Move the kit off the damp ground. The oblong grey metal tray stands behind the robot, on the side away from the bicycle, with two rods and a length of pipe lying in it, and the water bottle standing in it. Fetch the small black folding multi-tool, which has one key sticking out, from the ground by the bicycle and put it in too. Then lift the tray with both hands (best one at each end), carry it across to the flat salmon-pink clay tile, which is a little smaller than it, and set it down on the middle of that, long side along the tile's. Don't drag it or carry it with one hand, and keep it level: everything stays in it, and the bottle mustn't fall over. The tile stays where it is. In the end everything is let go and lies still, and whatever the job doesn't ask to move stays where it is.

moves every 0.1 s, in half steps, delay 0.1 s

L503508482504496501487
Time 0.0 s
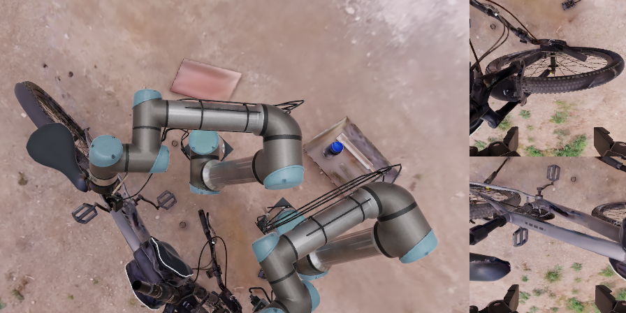C581 R393779256466587464573500432088 L494781158466588466571500430087

L506518465507492500487
L516536430513484502487
L525550402519476504490
L546568373527466507500
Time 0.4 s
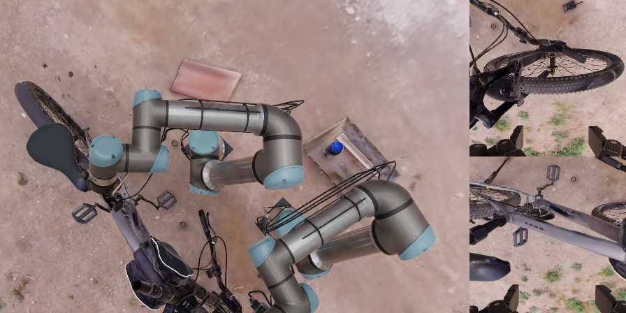C581 R393779256466587464573500432088 L495783154467589468573502432076

L566582350533460509500
L590592343537454510500
L609598342538450513500
L629606354539448514500
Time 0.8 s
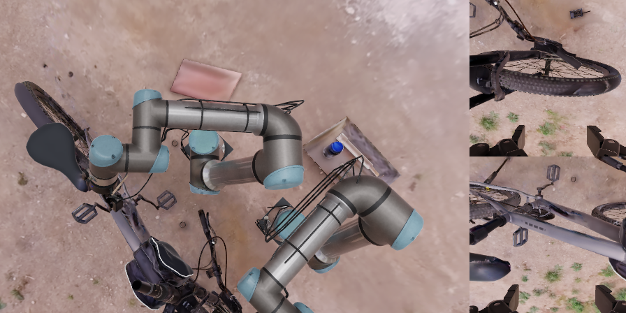C581 R393779256466587464573500432088 L501792137469592474583512446074

L643612366538446516500
L652624391538446516500
L658634410537444517500
L655648440535444516500
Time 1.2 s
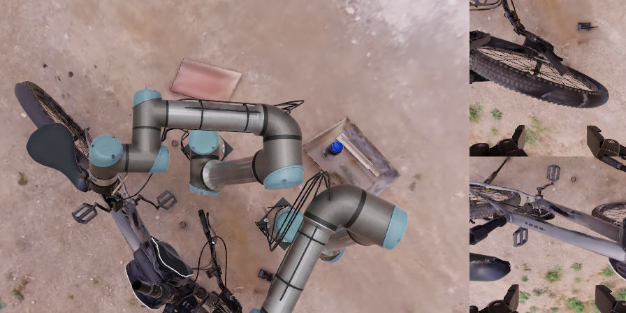C581 R393779256466587464573500432088 L517806121469593483592525468074

L652660465535444516500
L644674494534446515500
L633682515532448514500
L618688535531448512500
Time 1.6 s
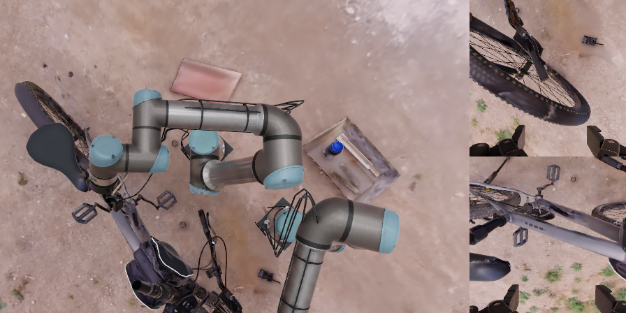C581 R393779256466587464573500432088 L536825115466593489594533494074

L608694549529450511500
L594698561530452510500
L584700569528454508500
L569704575528454508500
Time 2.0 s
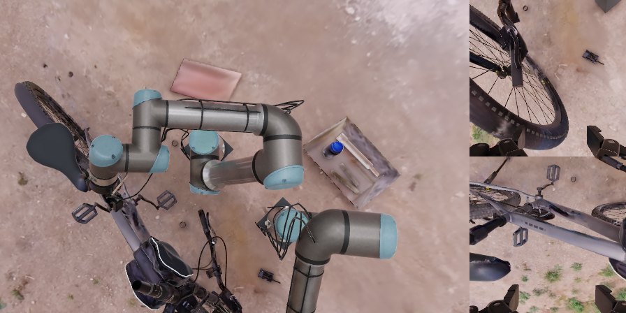C581 R393779256466587464573500432088 L550851121463593494590537521074

L559706578527456507500
L548708580528456506500
L538710580528458506500
L526712579529458504500
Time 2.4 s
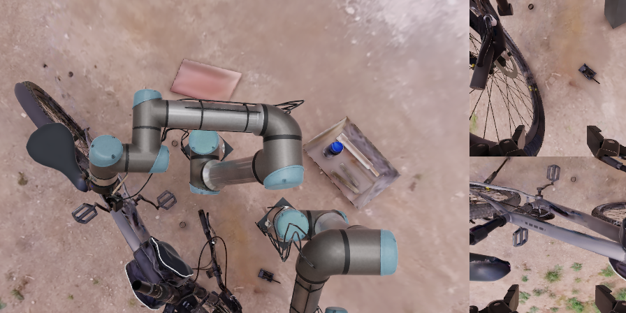C581 R393779256466587464573500432088 L557873129462592497585536539074

L518714577529460504500
L509716576530460502500
L501716573530460500500
L494718570530460500500
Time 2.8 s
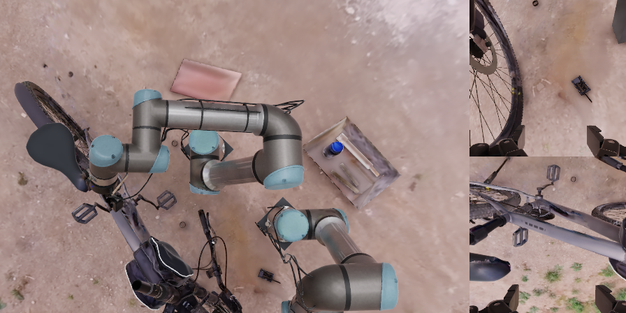C581 R393779256466587464573500432088 L559899138460592502576532557074

L489718566531462498500
L484720563531462498500
L479720562531464498500
L477722558530464497500
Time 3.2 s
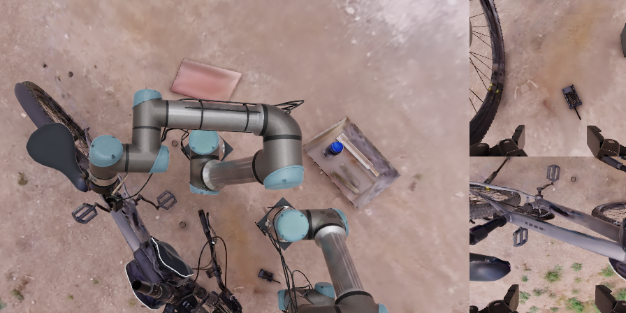C581 R393779256466587464573500432088 L558925146460591507566523572074

L475722554530464497500
L477724552528462496500
L476724549528462496500
L478708546525466496500
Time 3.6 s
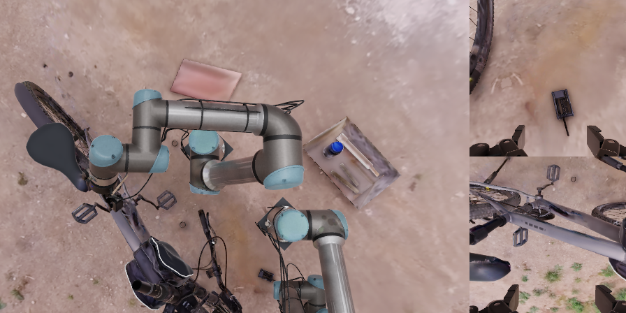C581 R393779256466587464573500432088 L556952152460591512554512583074

L482692541524468495500
L485656534518474496500
L490624527515480496500
L494584518510486497500
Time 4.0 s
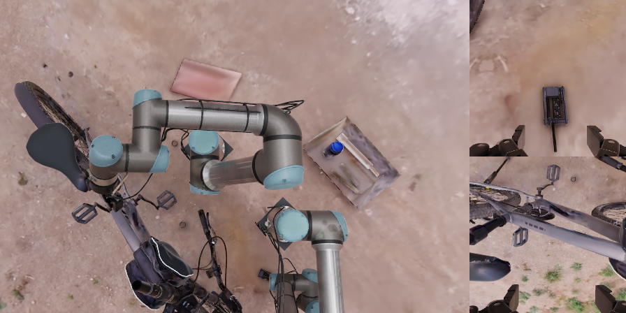C581 R393779256466587464573500432088 L553975157460590516542503591074

L497552510506492499500
L498528506
L499514502
L497506500
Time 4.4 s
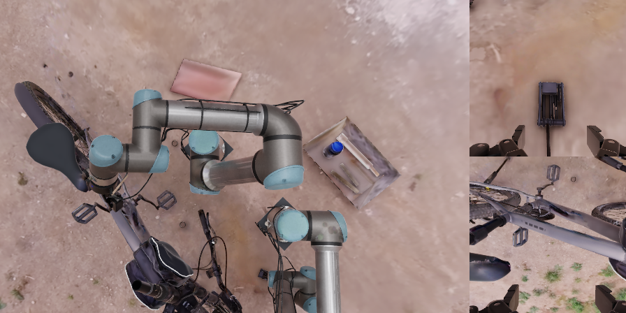C581 R393779256466587464573500432088 L553982158460590517538500592074

hold
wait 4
L484508505
L465516511
L447544518
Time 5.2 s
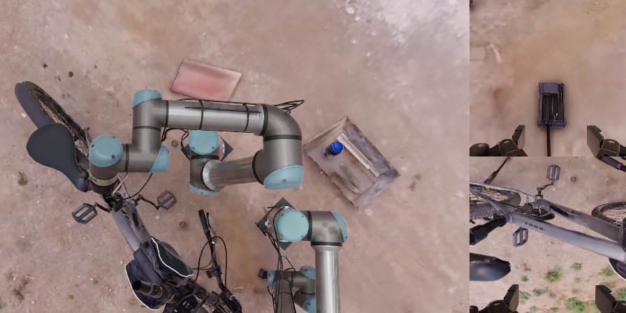C581 R393779256466587464573500432088 L552983158460590517538500593074

L433568523
L439576522
L449574519
L462558514500500500490
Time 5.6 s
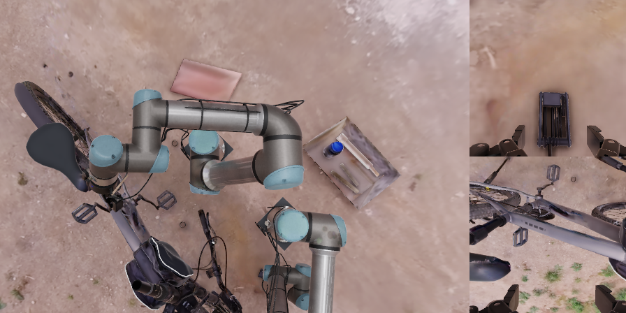C581 R393779256466587464573500432088 L544991161460590517538500593074

L475544511500500500490
L485528507500500500480
L492516504500500500480
L496508502500500500460
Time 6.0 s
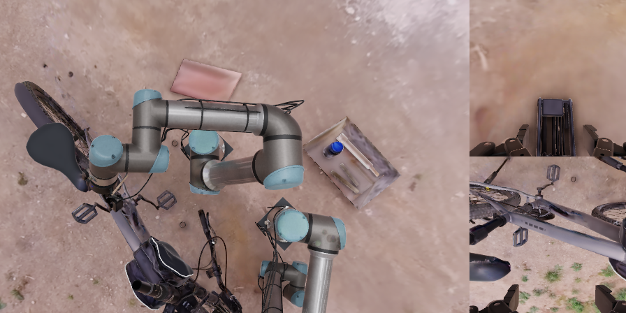C581 R393779256466587464573500432088 L541996162460590517538500593065

L500502500500500500460
L500500500500500500460
L501498498500500500460
L507488498500500500460
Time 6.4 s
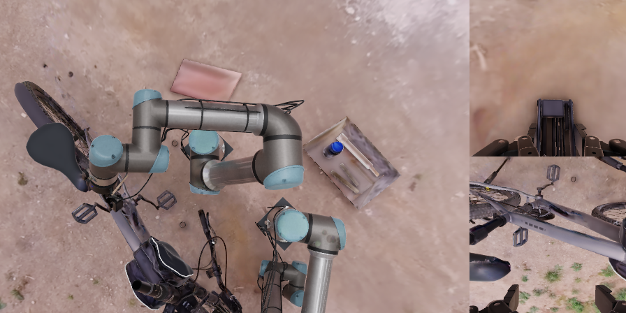C581 R393779256466587464573500432088 L541997162460590517538500593047

L510480497500500500460
L519458491500500500460
L527438487
L529434487
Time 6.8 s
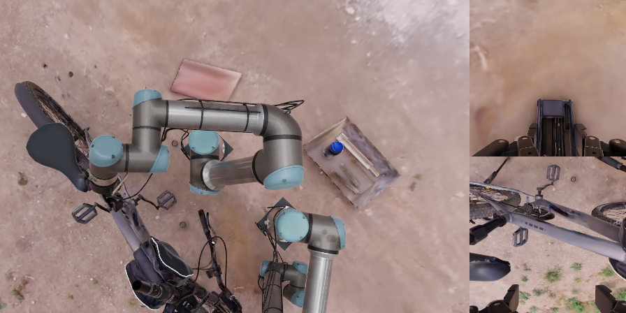C581 R393779256466587464573500432088 L542994162459590517538500593047

L531434488
L524450491
L516466495
L511480495
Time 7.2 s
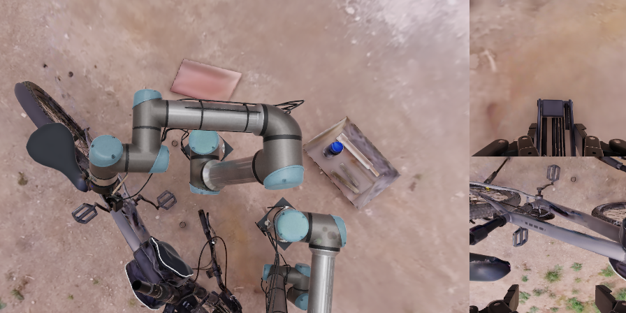C581 R393779256466587464573500432088 L545987161459590517538500593047

L507488498
L504494498
L503496500
hold
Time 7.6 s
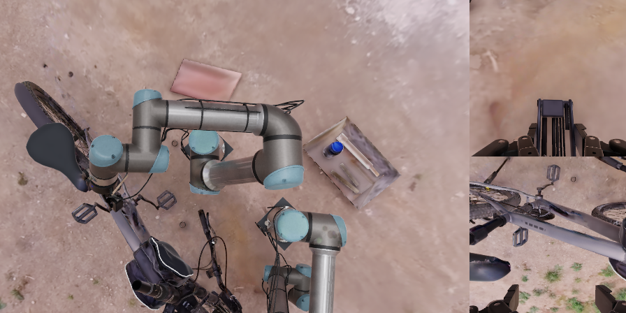C581 R393779256466587464573500432088 L546986160460590517538500593047

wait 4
L513492509
L526486519
L552468541500502500490
L576454558
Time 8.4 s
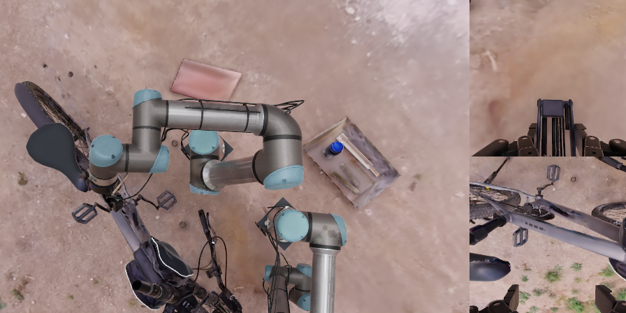C581 R393779256466587464573500432088 L548985161460590517538500593047

L606438582500504500490
L627428601502506501490
L641424616502506501490
L649424624502506501490
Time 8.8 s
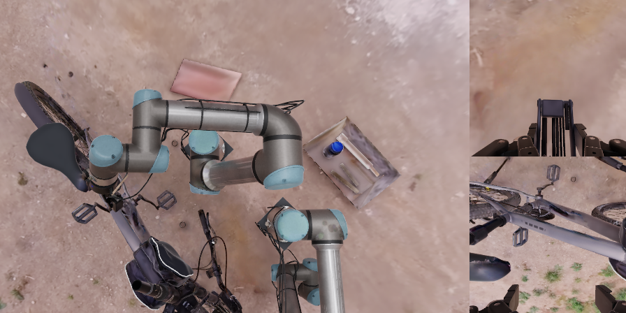C581 R393779256466587464573500432088 L559978170460590517539500592047

L653428632500506500490
L655432636500506500490
L658438640500506500490
L658442643500506500490
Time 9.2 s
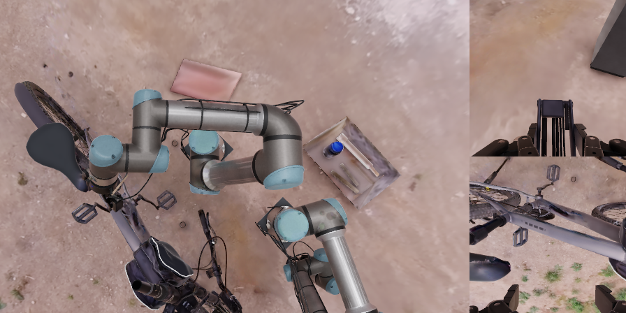C581 R393779256466587464573500432088 L578969185460590519542500591047

L657446645500506500490
L657450648500506500490
L656454649500506500490
L655458651500506500490
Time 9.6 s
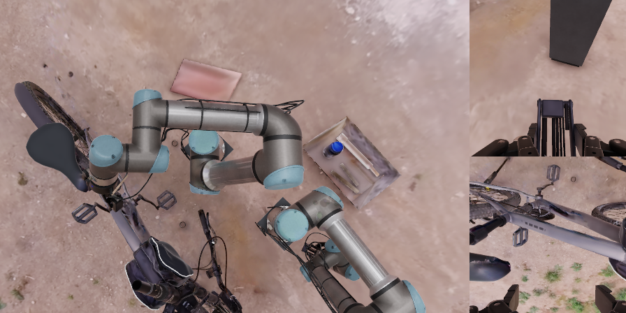C581 R393779256466587464573500432088 L600962204461590520544499590047

L658462650500506500490
L656464652500506500490
L658466653500506500490
L657468655500506500490
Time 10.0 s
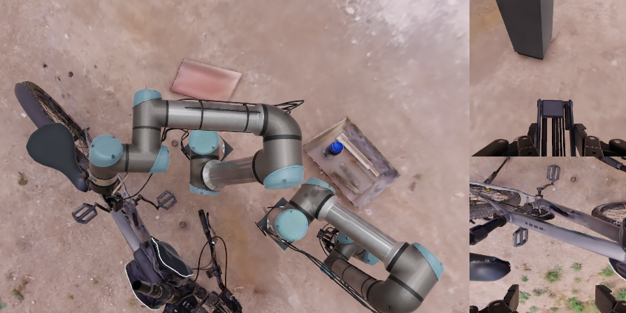C581 R393779256466587464573500432088 L619958222462590521546500589047

L656470656500506500490
L656472656500506500490
L654474658500508500490
L654476658500508500490
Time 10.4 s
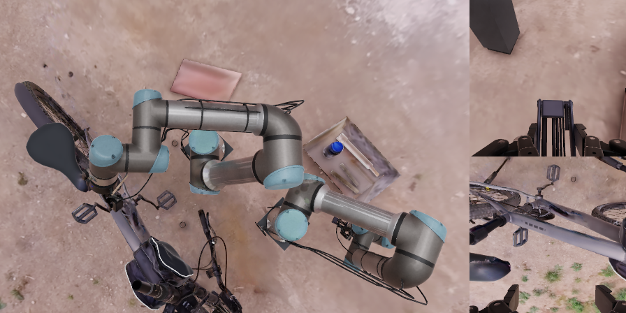C581 R393779256466587464573500432088 L637954240462590521549500587047

L653478660500508500490
L653478660500506500490
L654482662500506500490
L653486664500506500490
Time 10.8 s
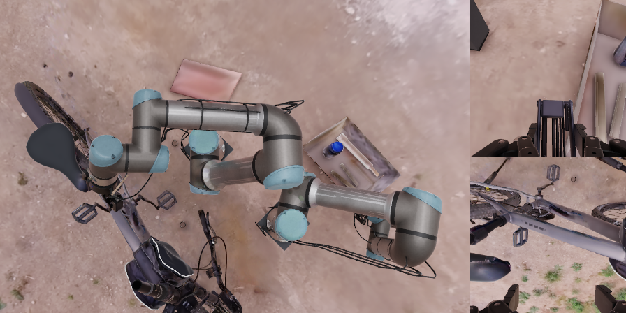C581 R393779256466587464573500432088 L654952257463590522551500586047

L647500665500508500490
L644512665500508500490
L629532652500508500490
L613548640499508502490
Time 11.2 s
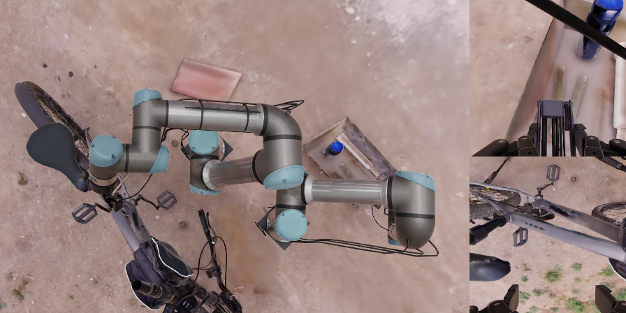C581 R393779256466587464573500432088 L672951276464590523554500584047

L584554609499506502490
L560556584
L537544554
L521530533
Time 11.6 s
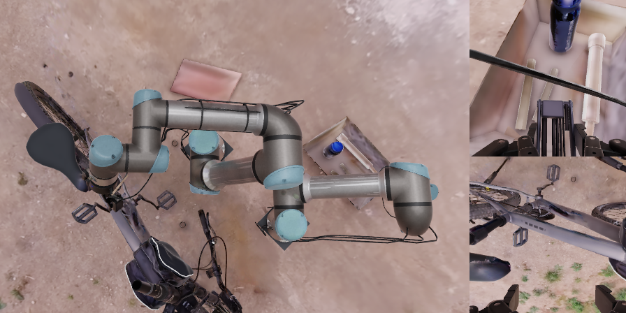C581 R393779256466587464573500432088 L683957290464590524556500583047

L510518517
L504510508
L502506504
L502504501
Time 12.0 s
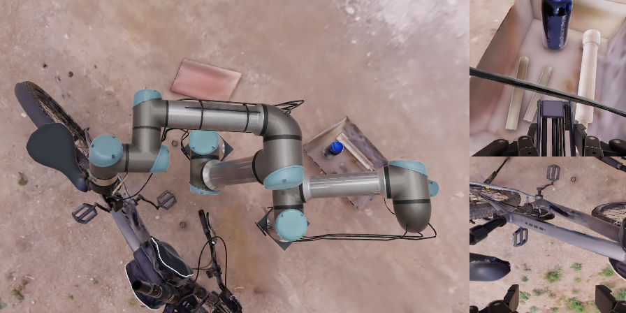C581 R393779256466587464573500432088 L685960293464590524556500583047

hold
hold
hold
hold
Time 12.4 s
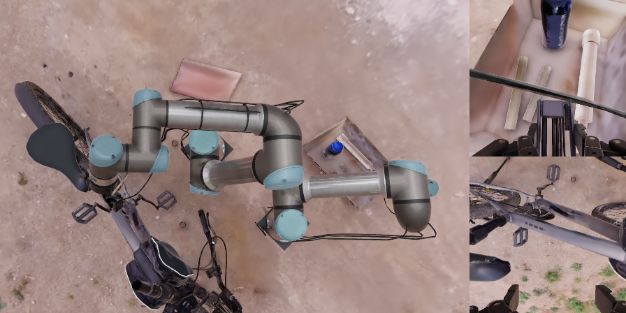C581 R393779256466587464573500432088 L685960293464590524556500583047

hold
L486518509500502500490
L475536521
L461574533500506500490
L448608544500508500490
L452638542500506500490
L456658537
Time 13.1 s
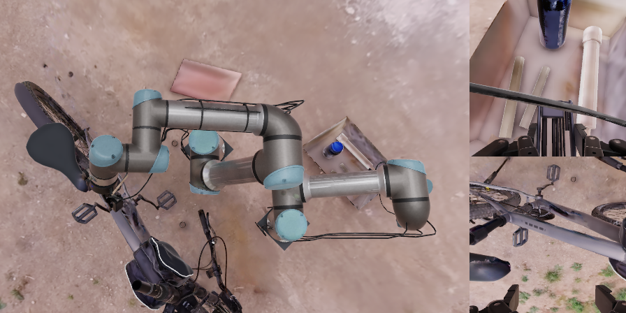C581 R393779256466587464573500432088 L682968297464590525558500582047

L471648526
L481632519
L489600512500500500514
L494574505500500500512
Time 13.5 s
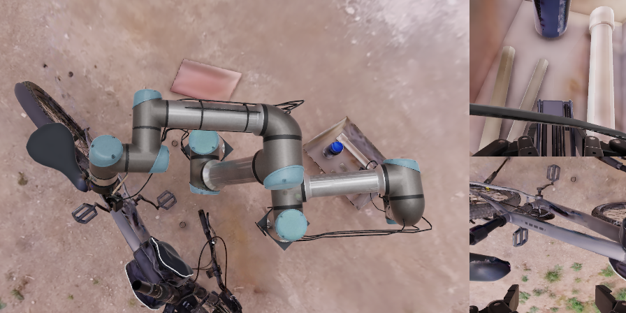C581 R393779256466587464573500432088 L677985300465590525559501581047

L498546503500500500512
L499526502500500500512
L499514502501500498511
L499508502
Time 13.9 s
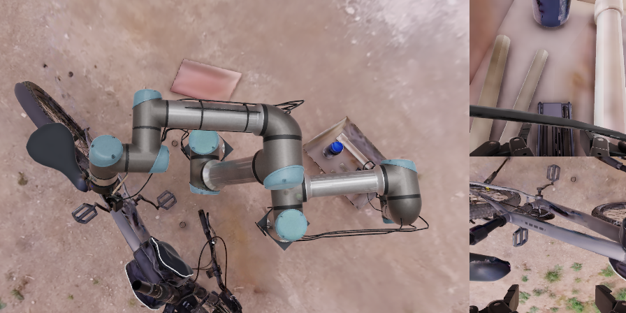C581 R393779256466587464573500432088 L677992300465590525559501581059

L500504503
hold
hold
hold
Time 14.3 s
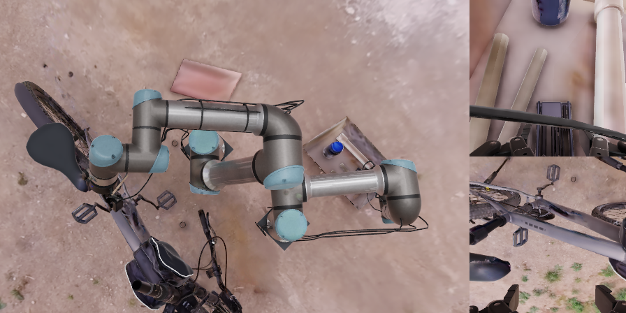C581 R393779256466587464573500432088 L677992301465590526559500581059

hold
hold
R506510519498506496461 L498486499
R512520541499512492461 L500470500
R524544582496524482461 L501440498
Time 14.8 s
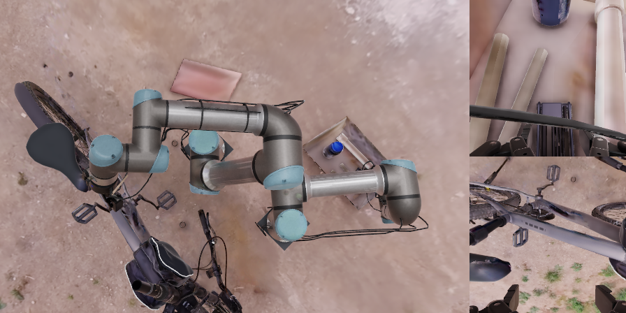C581 R394779257466587464573499431088 L676992301465590526559500581059

R532566618495534476490 L507412498
R541596657491544468468 L510382490
R546620685489554465483 L513360482
R545642699486560462500 L517360470505484494489
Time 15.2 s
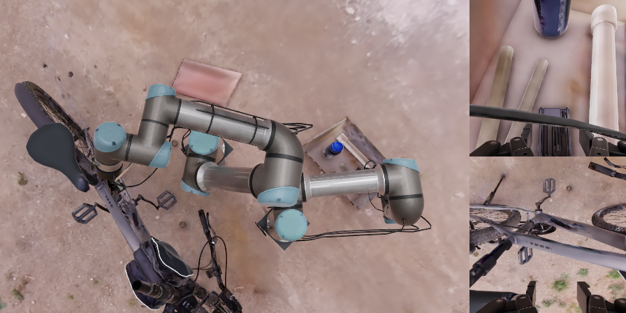C581 R397788273471590467561491421049 L677982300465590526559500581059

R543656705484562461500 L521366461509468487489
R540668703481564461500 L523392455516452482489
R537678700481564461500 L524414453519440477490
R536688695481564461500 L524438453522434474500
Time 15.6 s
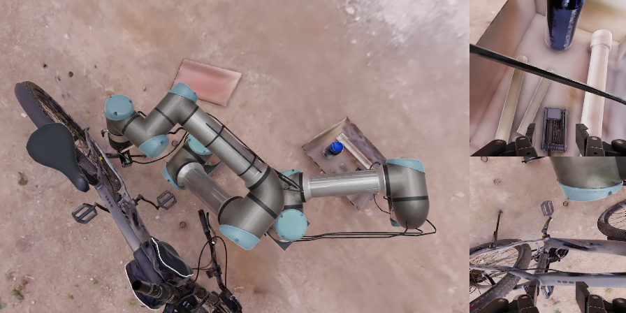C581 R401805296476592468539479410049 L678968297466591525549495587049

R536696690483564463500 L523452455523430472500
R540704683483564463500 L525464456524428471500
R543710678483564463500 L526472455524428471500
R550716668483564463500 L527478453524426471500
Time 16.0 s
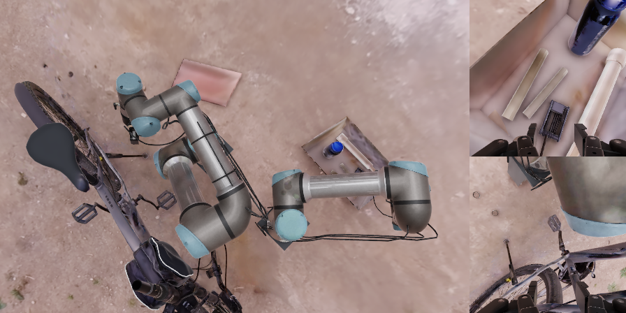C581 R405828319482593467509468406049 L681962292469592525521481596048

R558720661484564464500 L528482451522426469500
R568724651486564462500 L528488448522426469500
R578726644486564462500 L530490445522426469500
R592728632488564462500 L532496439524428471500
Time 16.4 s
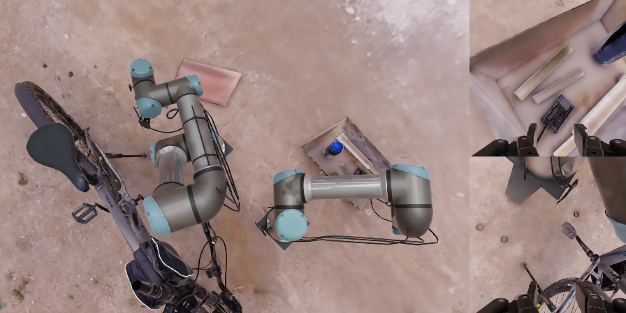C581 R411854340488593465479463409049 L684960286472593525488471595048

R603728623488564462500 L535500432524428471500
R618724614491564461500 L540506425522434474500
R629722605492564460500 L542512419521440475500
R646718595494566461500 L537516426514454481500
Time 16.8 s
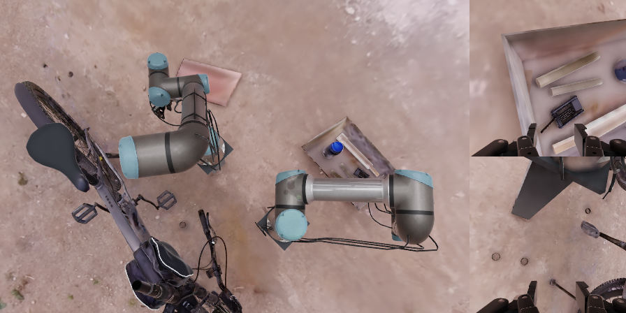C581 R423881356493593463450465421049 L687960279476593526458465584048

R657714588495566459500 L534516433509468487500
R672706577497566460500 L524512453506482492500
R684698568500566460500 L516508467502490497500
R698688558500566460500 L509504482
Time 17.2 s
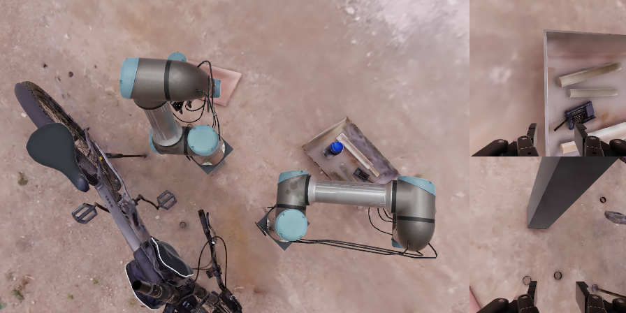C581 R441907368498593463425474439049 L691962271477593528443464574048

R709678549502568460500 L505502489
R724662540504568461500 L505500494
R735648531504568461500 L504500495
R746630519506568462500 L502500497
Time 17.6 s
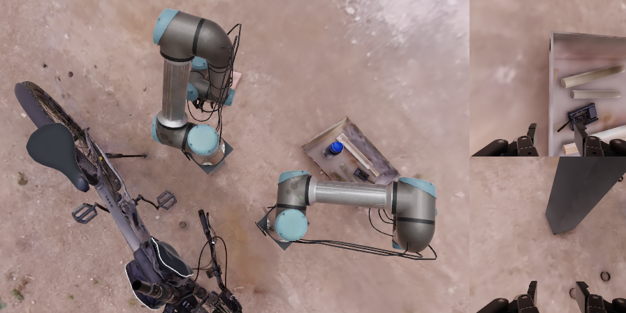C581 R469931376504593463407490465049 L692963270477593528442464573048

R755614511507568463500
R763594500509568464500
R769578492510568465500
R773560482510566465500
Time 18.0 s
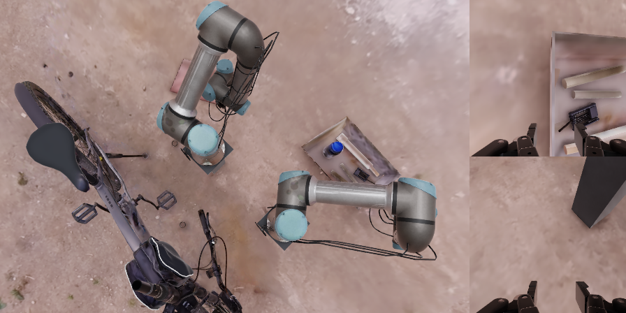C581 R496943378507593465401504490049 L692963269477593527442464573048

R777548475512566467500
R777538467511564468500
R779532461512564469500
R778528456512562469500
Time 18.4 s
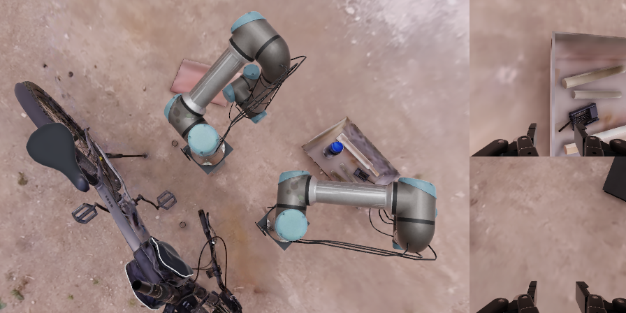C581 R529949376511594467403517517049 L692963269477593527442464573048

R777526450514562471500
R776526445513562472500
R774528441513562472500
R772536437515562473500
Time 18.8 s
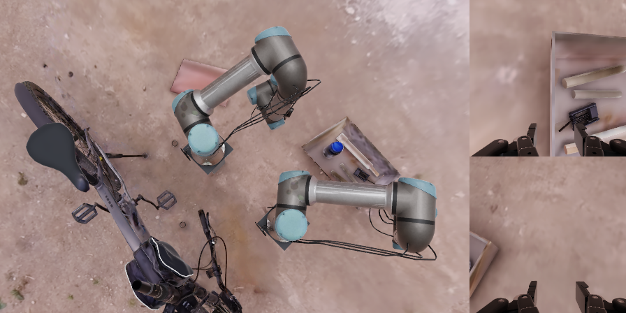C581 R562953371514594469414527543049 L692963269477593527442464573048

R772542434516562472500
R749548435515558473500
R727550438513554475500
R682546448510544480500
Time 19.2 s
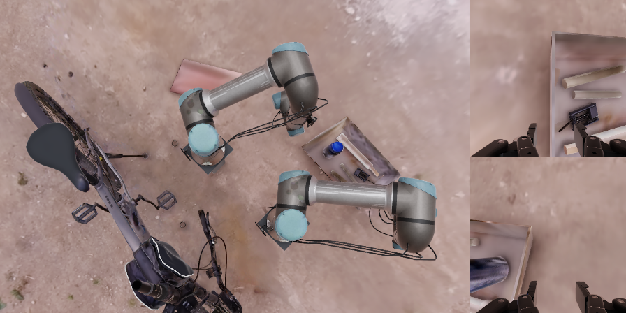C581 R594957364517594470431533565049 L692963269477593527442464573048

R642540458509534484500
R593530471505522489500
R556520481504514495500
R530512490502508497500
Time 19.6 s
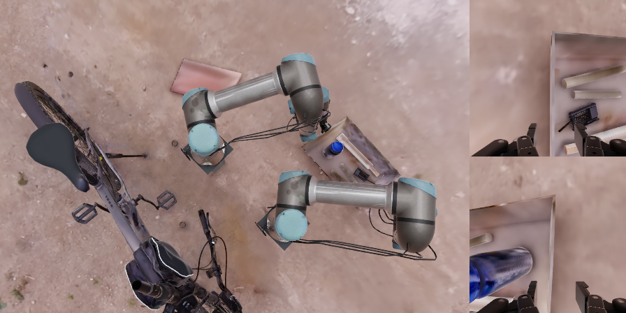C581 R613962359520594471444535576049 L692963269477593527442464573048

R514506495
R507504498
hold
hold
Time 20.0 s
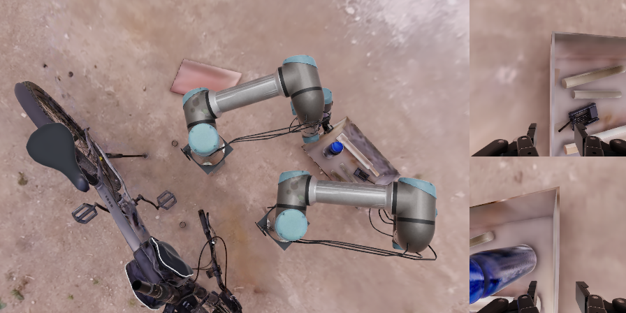C581 R616963358520594471447535577049 L692963269477593527442464573048

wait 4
R500520497 L495520504
R502540494 L488540506
R509572484 L481572516
R515598476 L475600524
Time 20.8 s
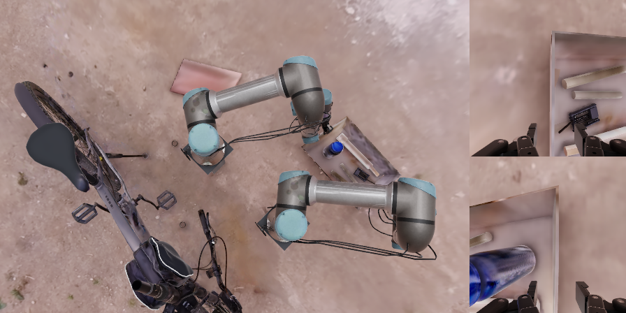C581 R616966358519594471447535577049 L691965270477593527442464573048

R517600473500498500489 L475602527501500498489
R517594473500498500489 L478596526501500498489
R515572479500498500477 L483574520500500500477
R512552484500500500477 L487554515500500500477
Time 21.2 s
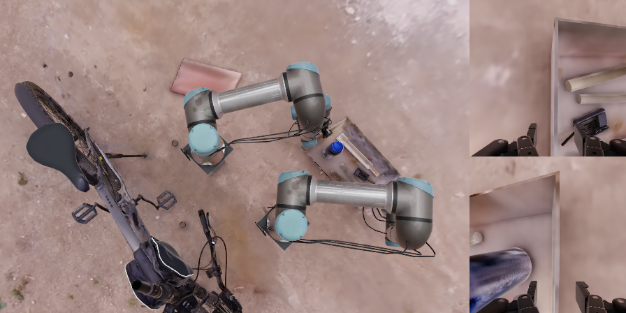C581 R618978354520594471446535577043 L688977273477593528441464573039

R507530490500500500474 L493534510500500500478
R504516495500500500480 L496518505500500500480
R503506500500500500478 L499508502500500500481
R503502500500500500485 L500504500500500500485
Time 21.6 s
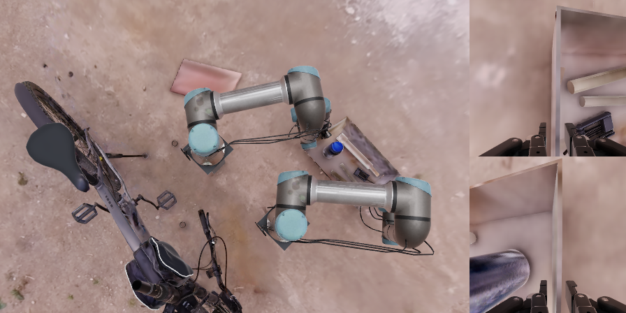C581 R618982353519594471446534577022 L687981274477593528441464573019

R502500501500500500478 L500500500500500500481
R500498500500500500483 L500500500500500500482
R500498500500500500486 L500500500500500500489
R500496500500500500490 L500498500500500500490
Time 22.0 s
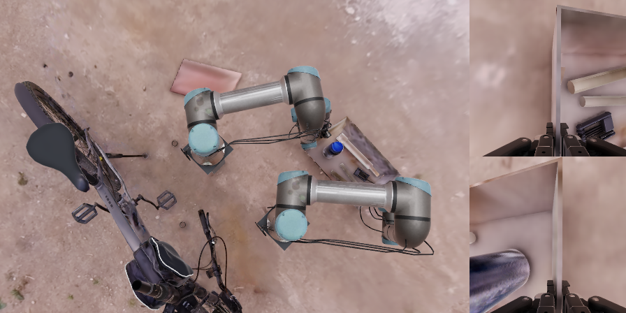C581 R619982353519594471447535577008 L687981274477593528441464573008

R498494503500500500494 L501494498498500499493
R498490503500500500494 L500484497498500499493
R499478502500500500494 L501472498498500499493
R502466504 L504462498
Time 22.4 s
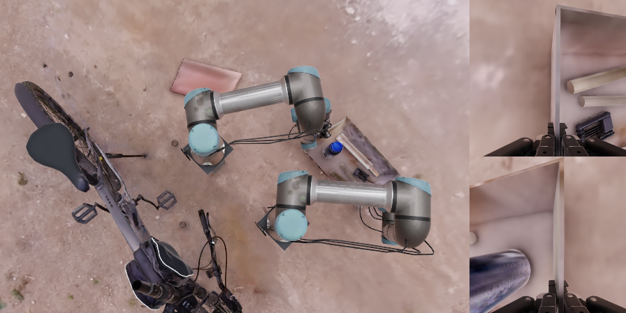C581 R618982353519594471447534577006 L687981274477593528441464573006

R505450504 L506448499
R505440504 L506440499
R503440502 L504442498
R503444502 L504446498
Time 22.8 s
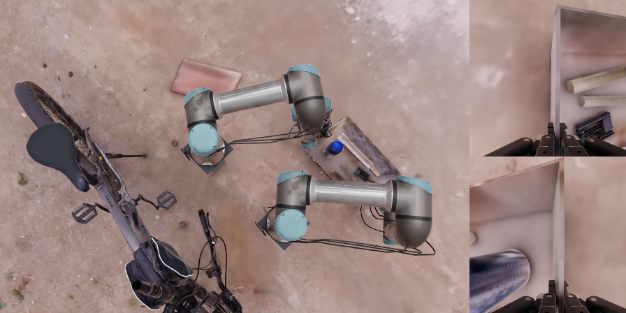C581 R618977353519594471447534577006 L687976274477593527441464573006

R503458502 L504460498
R503472502 L504472498
R503482502 L506482499
R503488502 L506490499
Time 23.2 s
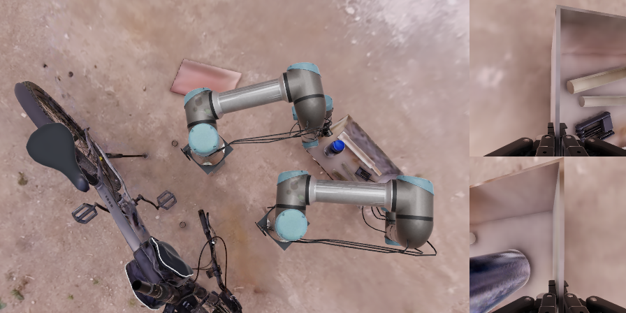C581 R618972353519594471447534577006 L687971274477593527441464573006

R503492502 L506494499
R503492502 L504496498
R503494502 L504498498
R503494502 L504500498
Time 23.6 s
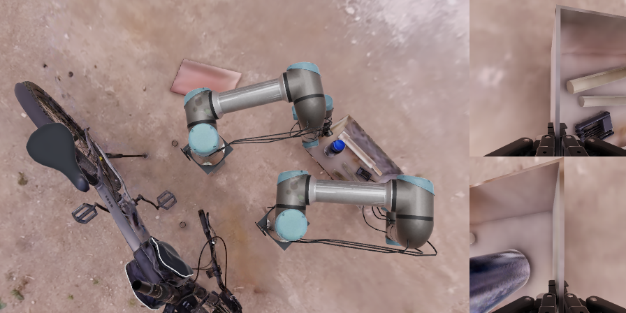C581 R618972353519594471447534577006 L687970274477593527441465573006

R503494502 L504500498
R503494502 L504502498
R503494502 L504502498
R492490507 L495496504
R482484511500498500494 L487492511
R455478524500496500494 L465484527500496500493
R431470534501494498494 L448478544
R397468549500490497494 L420474565501492498493
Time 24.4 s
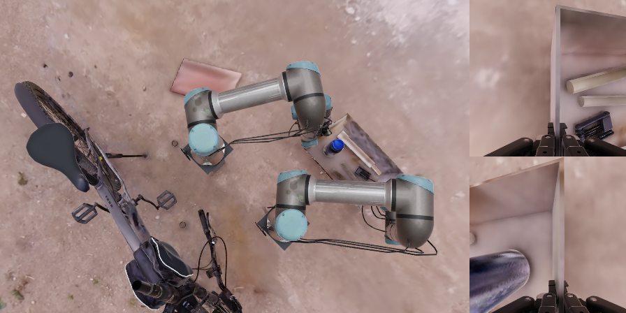C581 R616971354519594471446534577006 L685968276477593527441464573006

R368466562500488497494 L397474583501490498493
R340470573501486498494 L374476601501488498493
R318472582500484500494 L356480615500486500493
R305478587500484500494 L345484624500484500493
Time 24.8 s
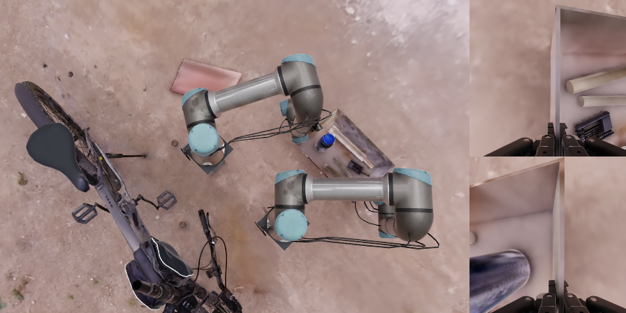C581 R598967362521594472442535574006 L671965287476593526438464570006

R295482590500484500494 L338488629500484500493
R292486591501484498494 L334492631500484500493
R289488591501484498494 L331496632501484498493
R289492591501484498494 L331498632501484498493
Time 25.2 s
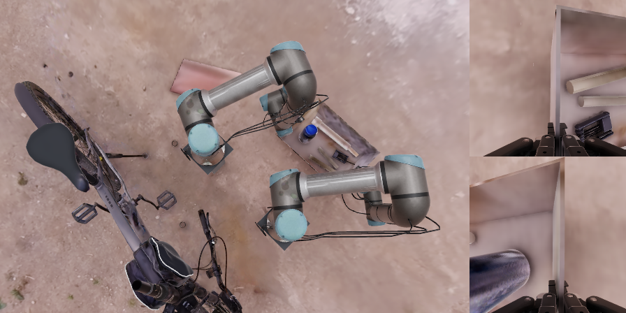C581 R577966371522594473438534571006 L653964301474593525434464566006

R289494591501484498494 L330500633500484497493
R288496590500484500494 L329500632498484499493
R286498589500484500494 L327502634498484499493
R287498587500484500494 L326504633500484500493
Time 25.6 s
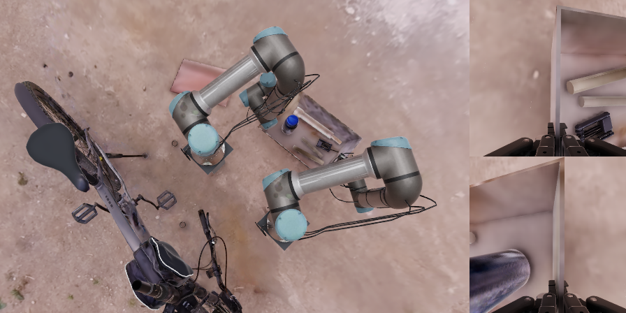C581 R552965383524594475434535567006 L633963317473593523429464561006

R287500587500482500494 L326504633500484500493
R287500587500482500494 L325504634500484500493
R286500586500482500494 L325504634500484500493
R286498586500482500494 L323504636500484500493
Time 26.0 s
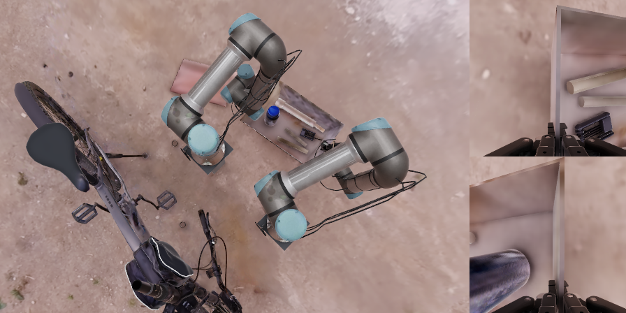C581 R523965394526594477429535561006 L609963335471593521425464555006

R287496587500484500494 L323504636500484500493
R289496588500484500494 L323504636500484500493
R291498589500484500494 L322506638500484500493
R291498589503484500494 L322506638501484498493
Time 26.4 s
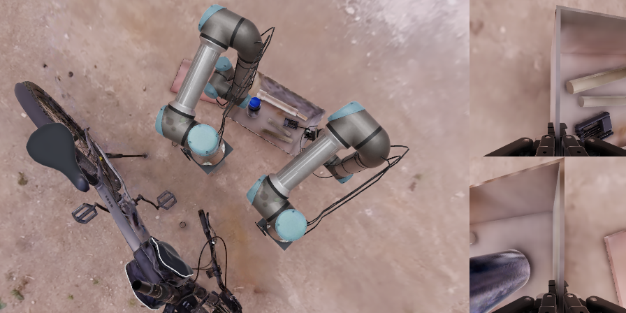C581 R501965403527594478425535556006 L591963350470593519422464551006

R291498589503484500494 L319506638501484498493
R291496589503484500494 L319504638500484500493
R292496591502484501494 L319504638500484500493
R292496591500484500494 L318506637500484500493
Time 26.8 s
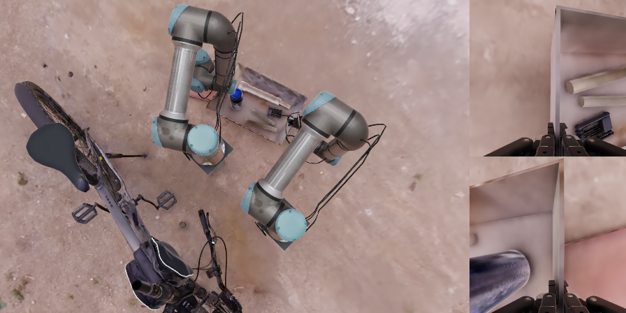C581 R473966415529594480421535551006 L567963369469594517418465545006

R292496591500484500494 L317506638500484500493
R291498589500482500494 L317508638500484500493
R291500589503482500494 L315510640500484500493
R292504591503482500494 L315514640500484500493
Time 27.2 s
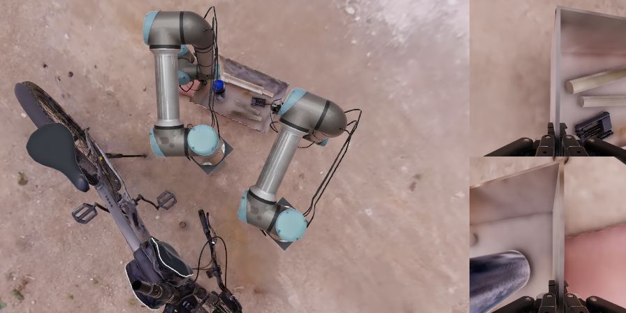C581 R452966424530594482418535546006 L548963384468594515415465540006

R293508589503484500494 L314520639500484500493
R304518582502484501494 L324528631500486500493
R314524577500486500494 L333534623500486500493
R338532565500488500494 L355542607500488500493
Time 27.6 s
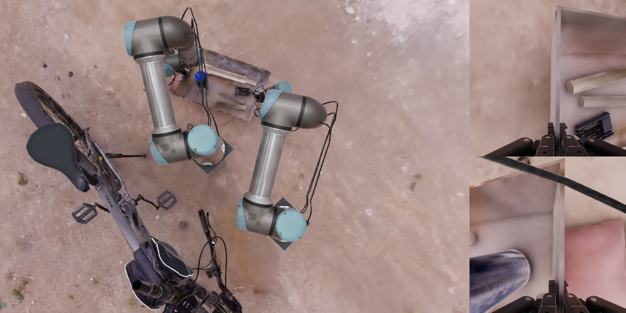C581 R425968436532594485415535540006 L524965402467594512412465533006

R359540558500488500494 L374548594500488500493
R389542543500490500494 L401550574499490502493
R414544533500492500494 L423552558499492502493
R438536524502494501494 L446546540
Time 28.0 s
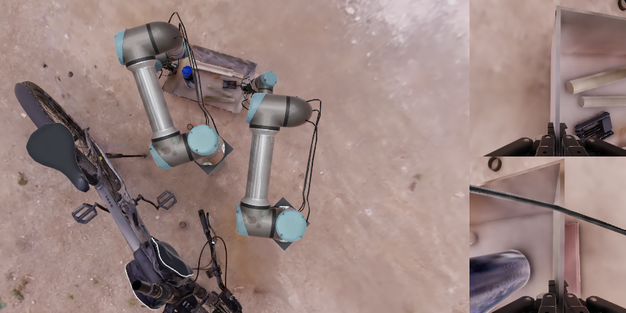C581 R411972442532594486414535536006 L511969413467594511411465529006

R458530516 L463538527
R475520511 L478528516
R484512508 L487520508
R491506506 L492514504
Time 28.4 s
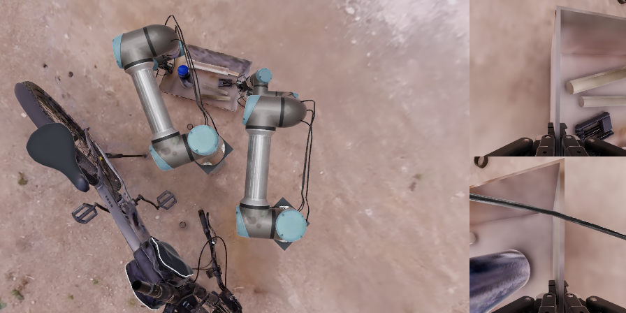C581 R405976444532594487413535535006 L506973417466594510411465528006

R493502502 L496510502
R496500502 L497508500
R496498502 L498506499
R496498502 L498506499
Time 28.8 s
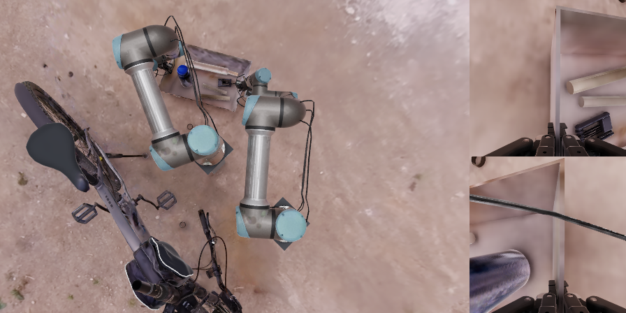C581 R404977444532594487413535534006 L505974417466593510411465528006

L500504500
hold
hold
hold
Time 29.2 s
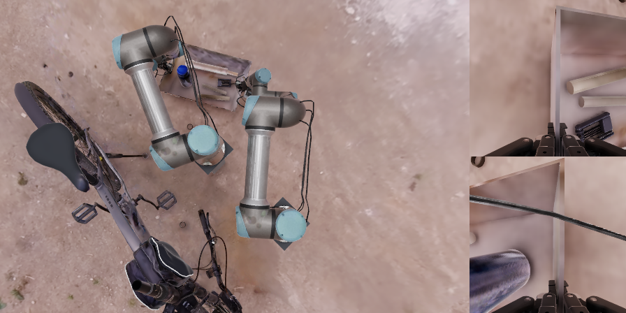C581 R404977444532594487413535534006 L505975417466593510411464528006

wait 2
R502500501 L503500500
R502502501 L503502500
R502504501 L503504500
R502504501 L503504500
R502506501 L503506500
R500506503 L503504500
R500506503 L503506500
R500506503 L503504500
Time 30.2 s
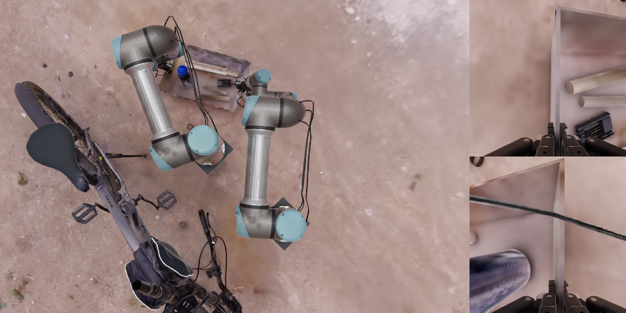C581 R404977444532594487413535534006 L505976417466593510411464528006

R502506501 L502504501
R500506500 L502504501
R500500500 L500500500
hold
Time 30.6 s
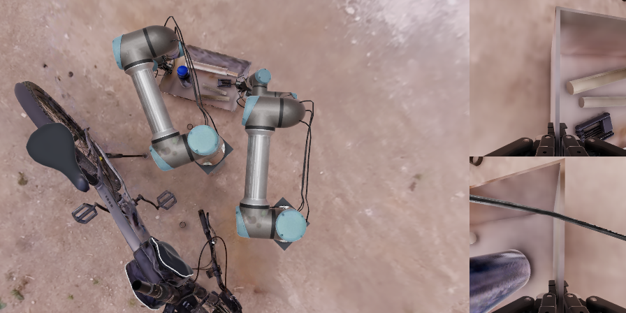C581 R404978444532594487413535534006 L505976417466593510411464528006

hold
hold
R500500500500500500514 L500500500500500500514
hold
R500502500500500500513 L500502500500500500513
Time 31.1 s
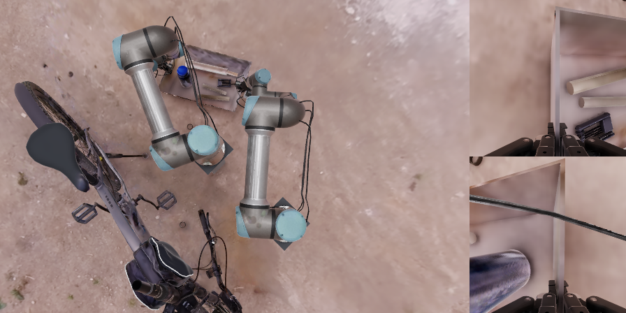C581 R404978444532594487413535534006 L505976417466593510411464528006

R500502500500500500513 L500502500500500500513
R496490502500500500540 L506488499500500500535
R492476504500500500528 L510474497500500500528
R482438507500500500528 L520438493500500500528
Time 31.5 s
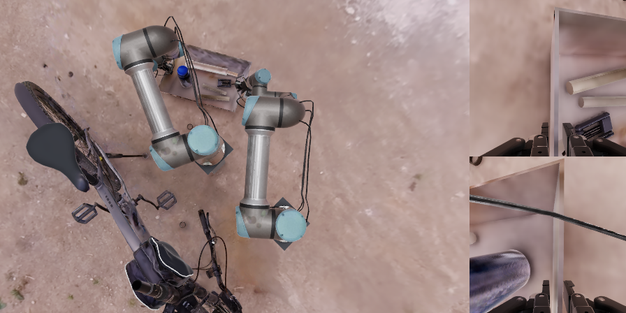C581 R404977445532594487413534534019 L505976417466593510411464528019

R474406508500500500529 L532406491500500500528
R469370512500500500522 L538370488500500500517
R466342512500500500507 L541342488
R471348509 L535348489
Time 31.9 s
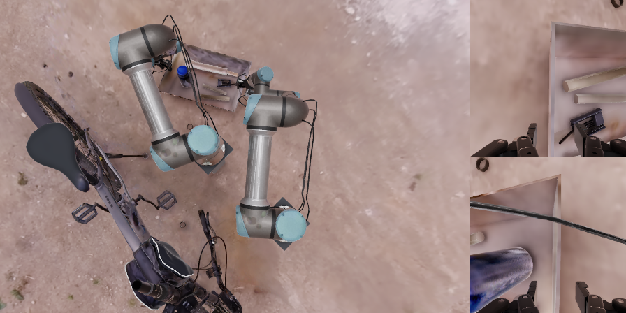C581 R401968446532594488413534535048 L508966416466593510411464528048

R478360506 L527360490
R486402502 L518402493
R493438500 L511438495
R497466500 L505466496
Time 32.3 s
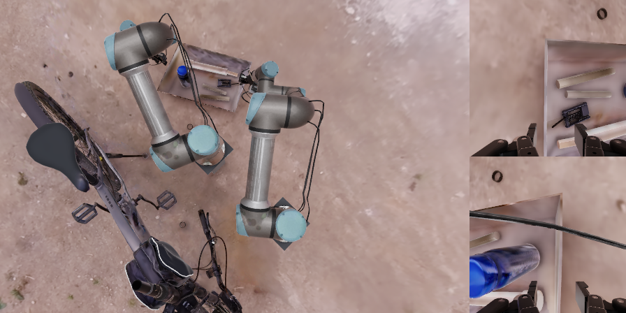C581 R398951447532594488413534535048 L511949415466593510411464528048

R498484499 L504484498
R501492498 L501492498
hold
hold
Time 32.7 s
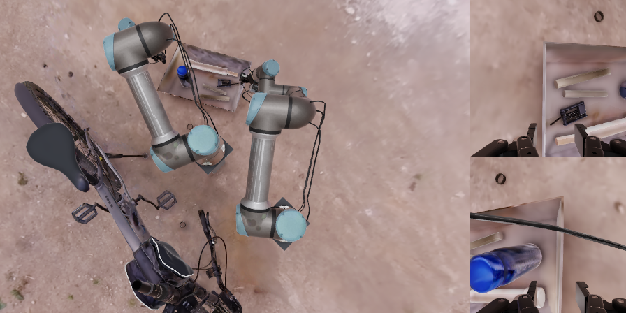C581 R397948447532594488413534535048 L512946415466593510411464528048

hold
hold
hold
hold
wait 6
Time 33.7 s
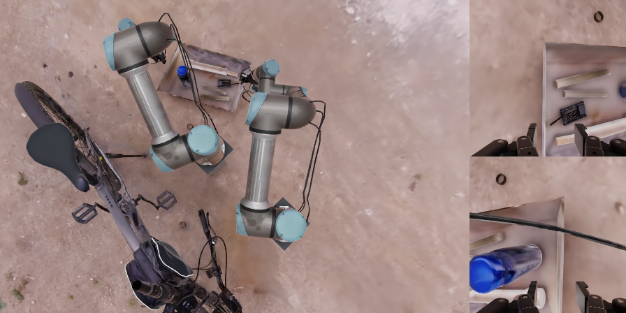C581 R398948447532594487413534535048 L512946415466593510411464528048

hold
hold
hold
hold
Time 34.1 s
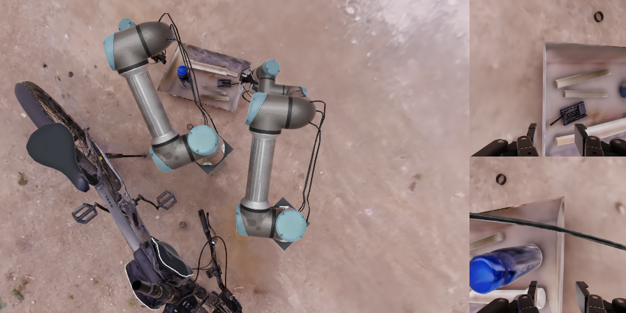C581 R398948447532594487413534535048 L512946415466593510411464528048

hold
hold
hold
hold
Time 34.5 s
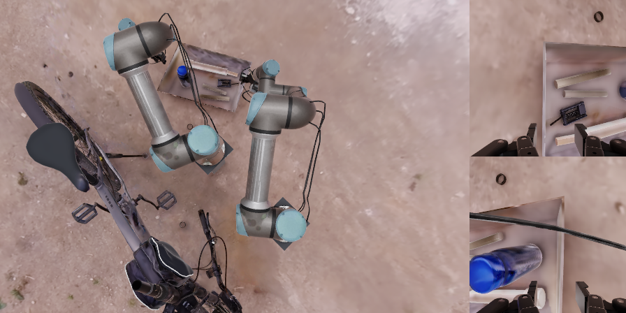C581 R398948447532594487413534535048 L512946415466593510411464528048

hold
hold
hold
hold
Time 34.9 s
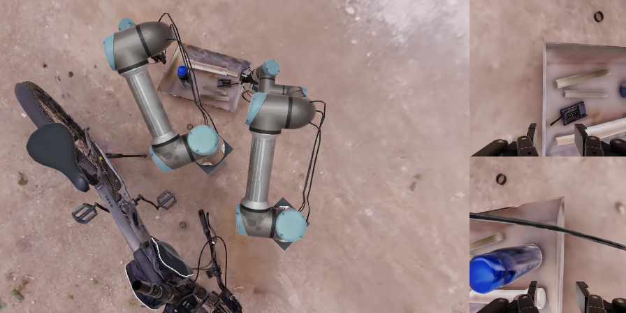C581 R398948447532594487413534534048 L512946415466593510411464528048

done
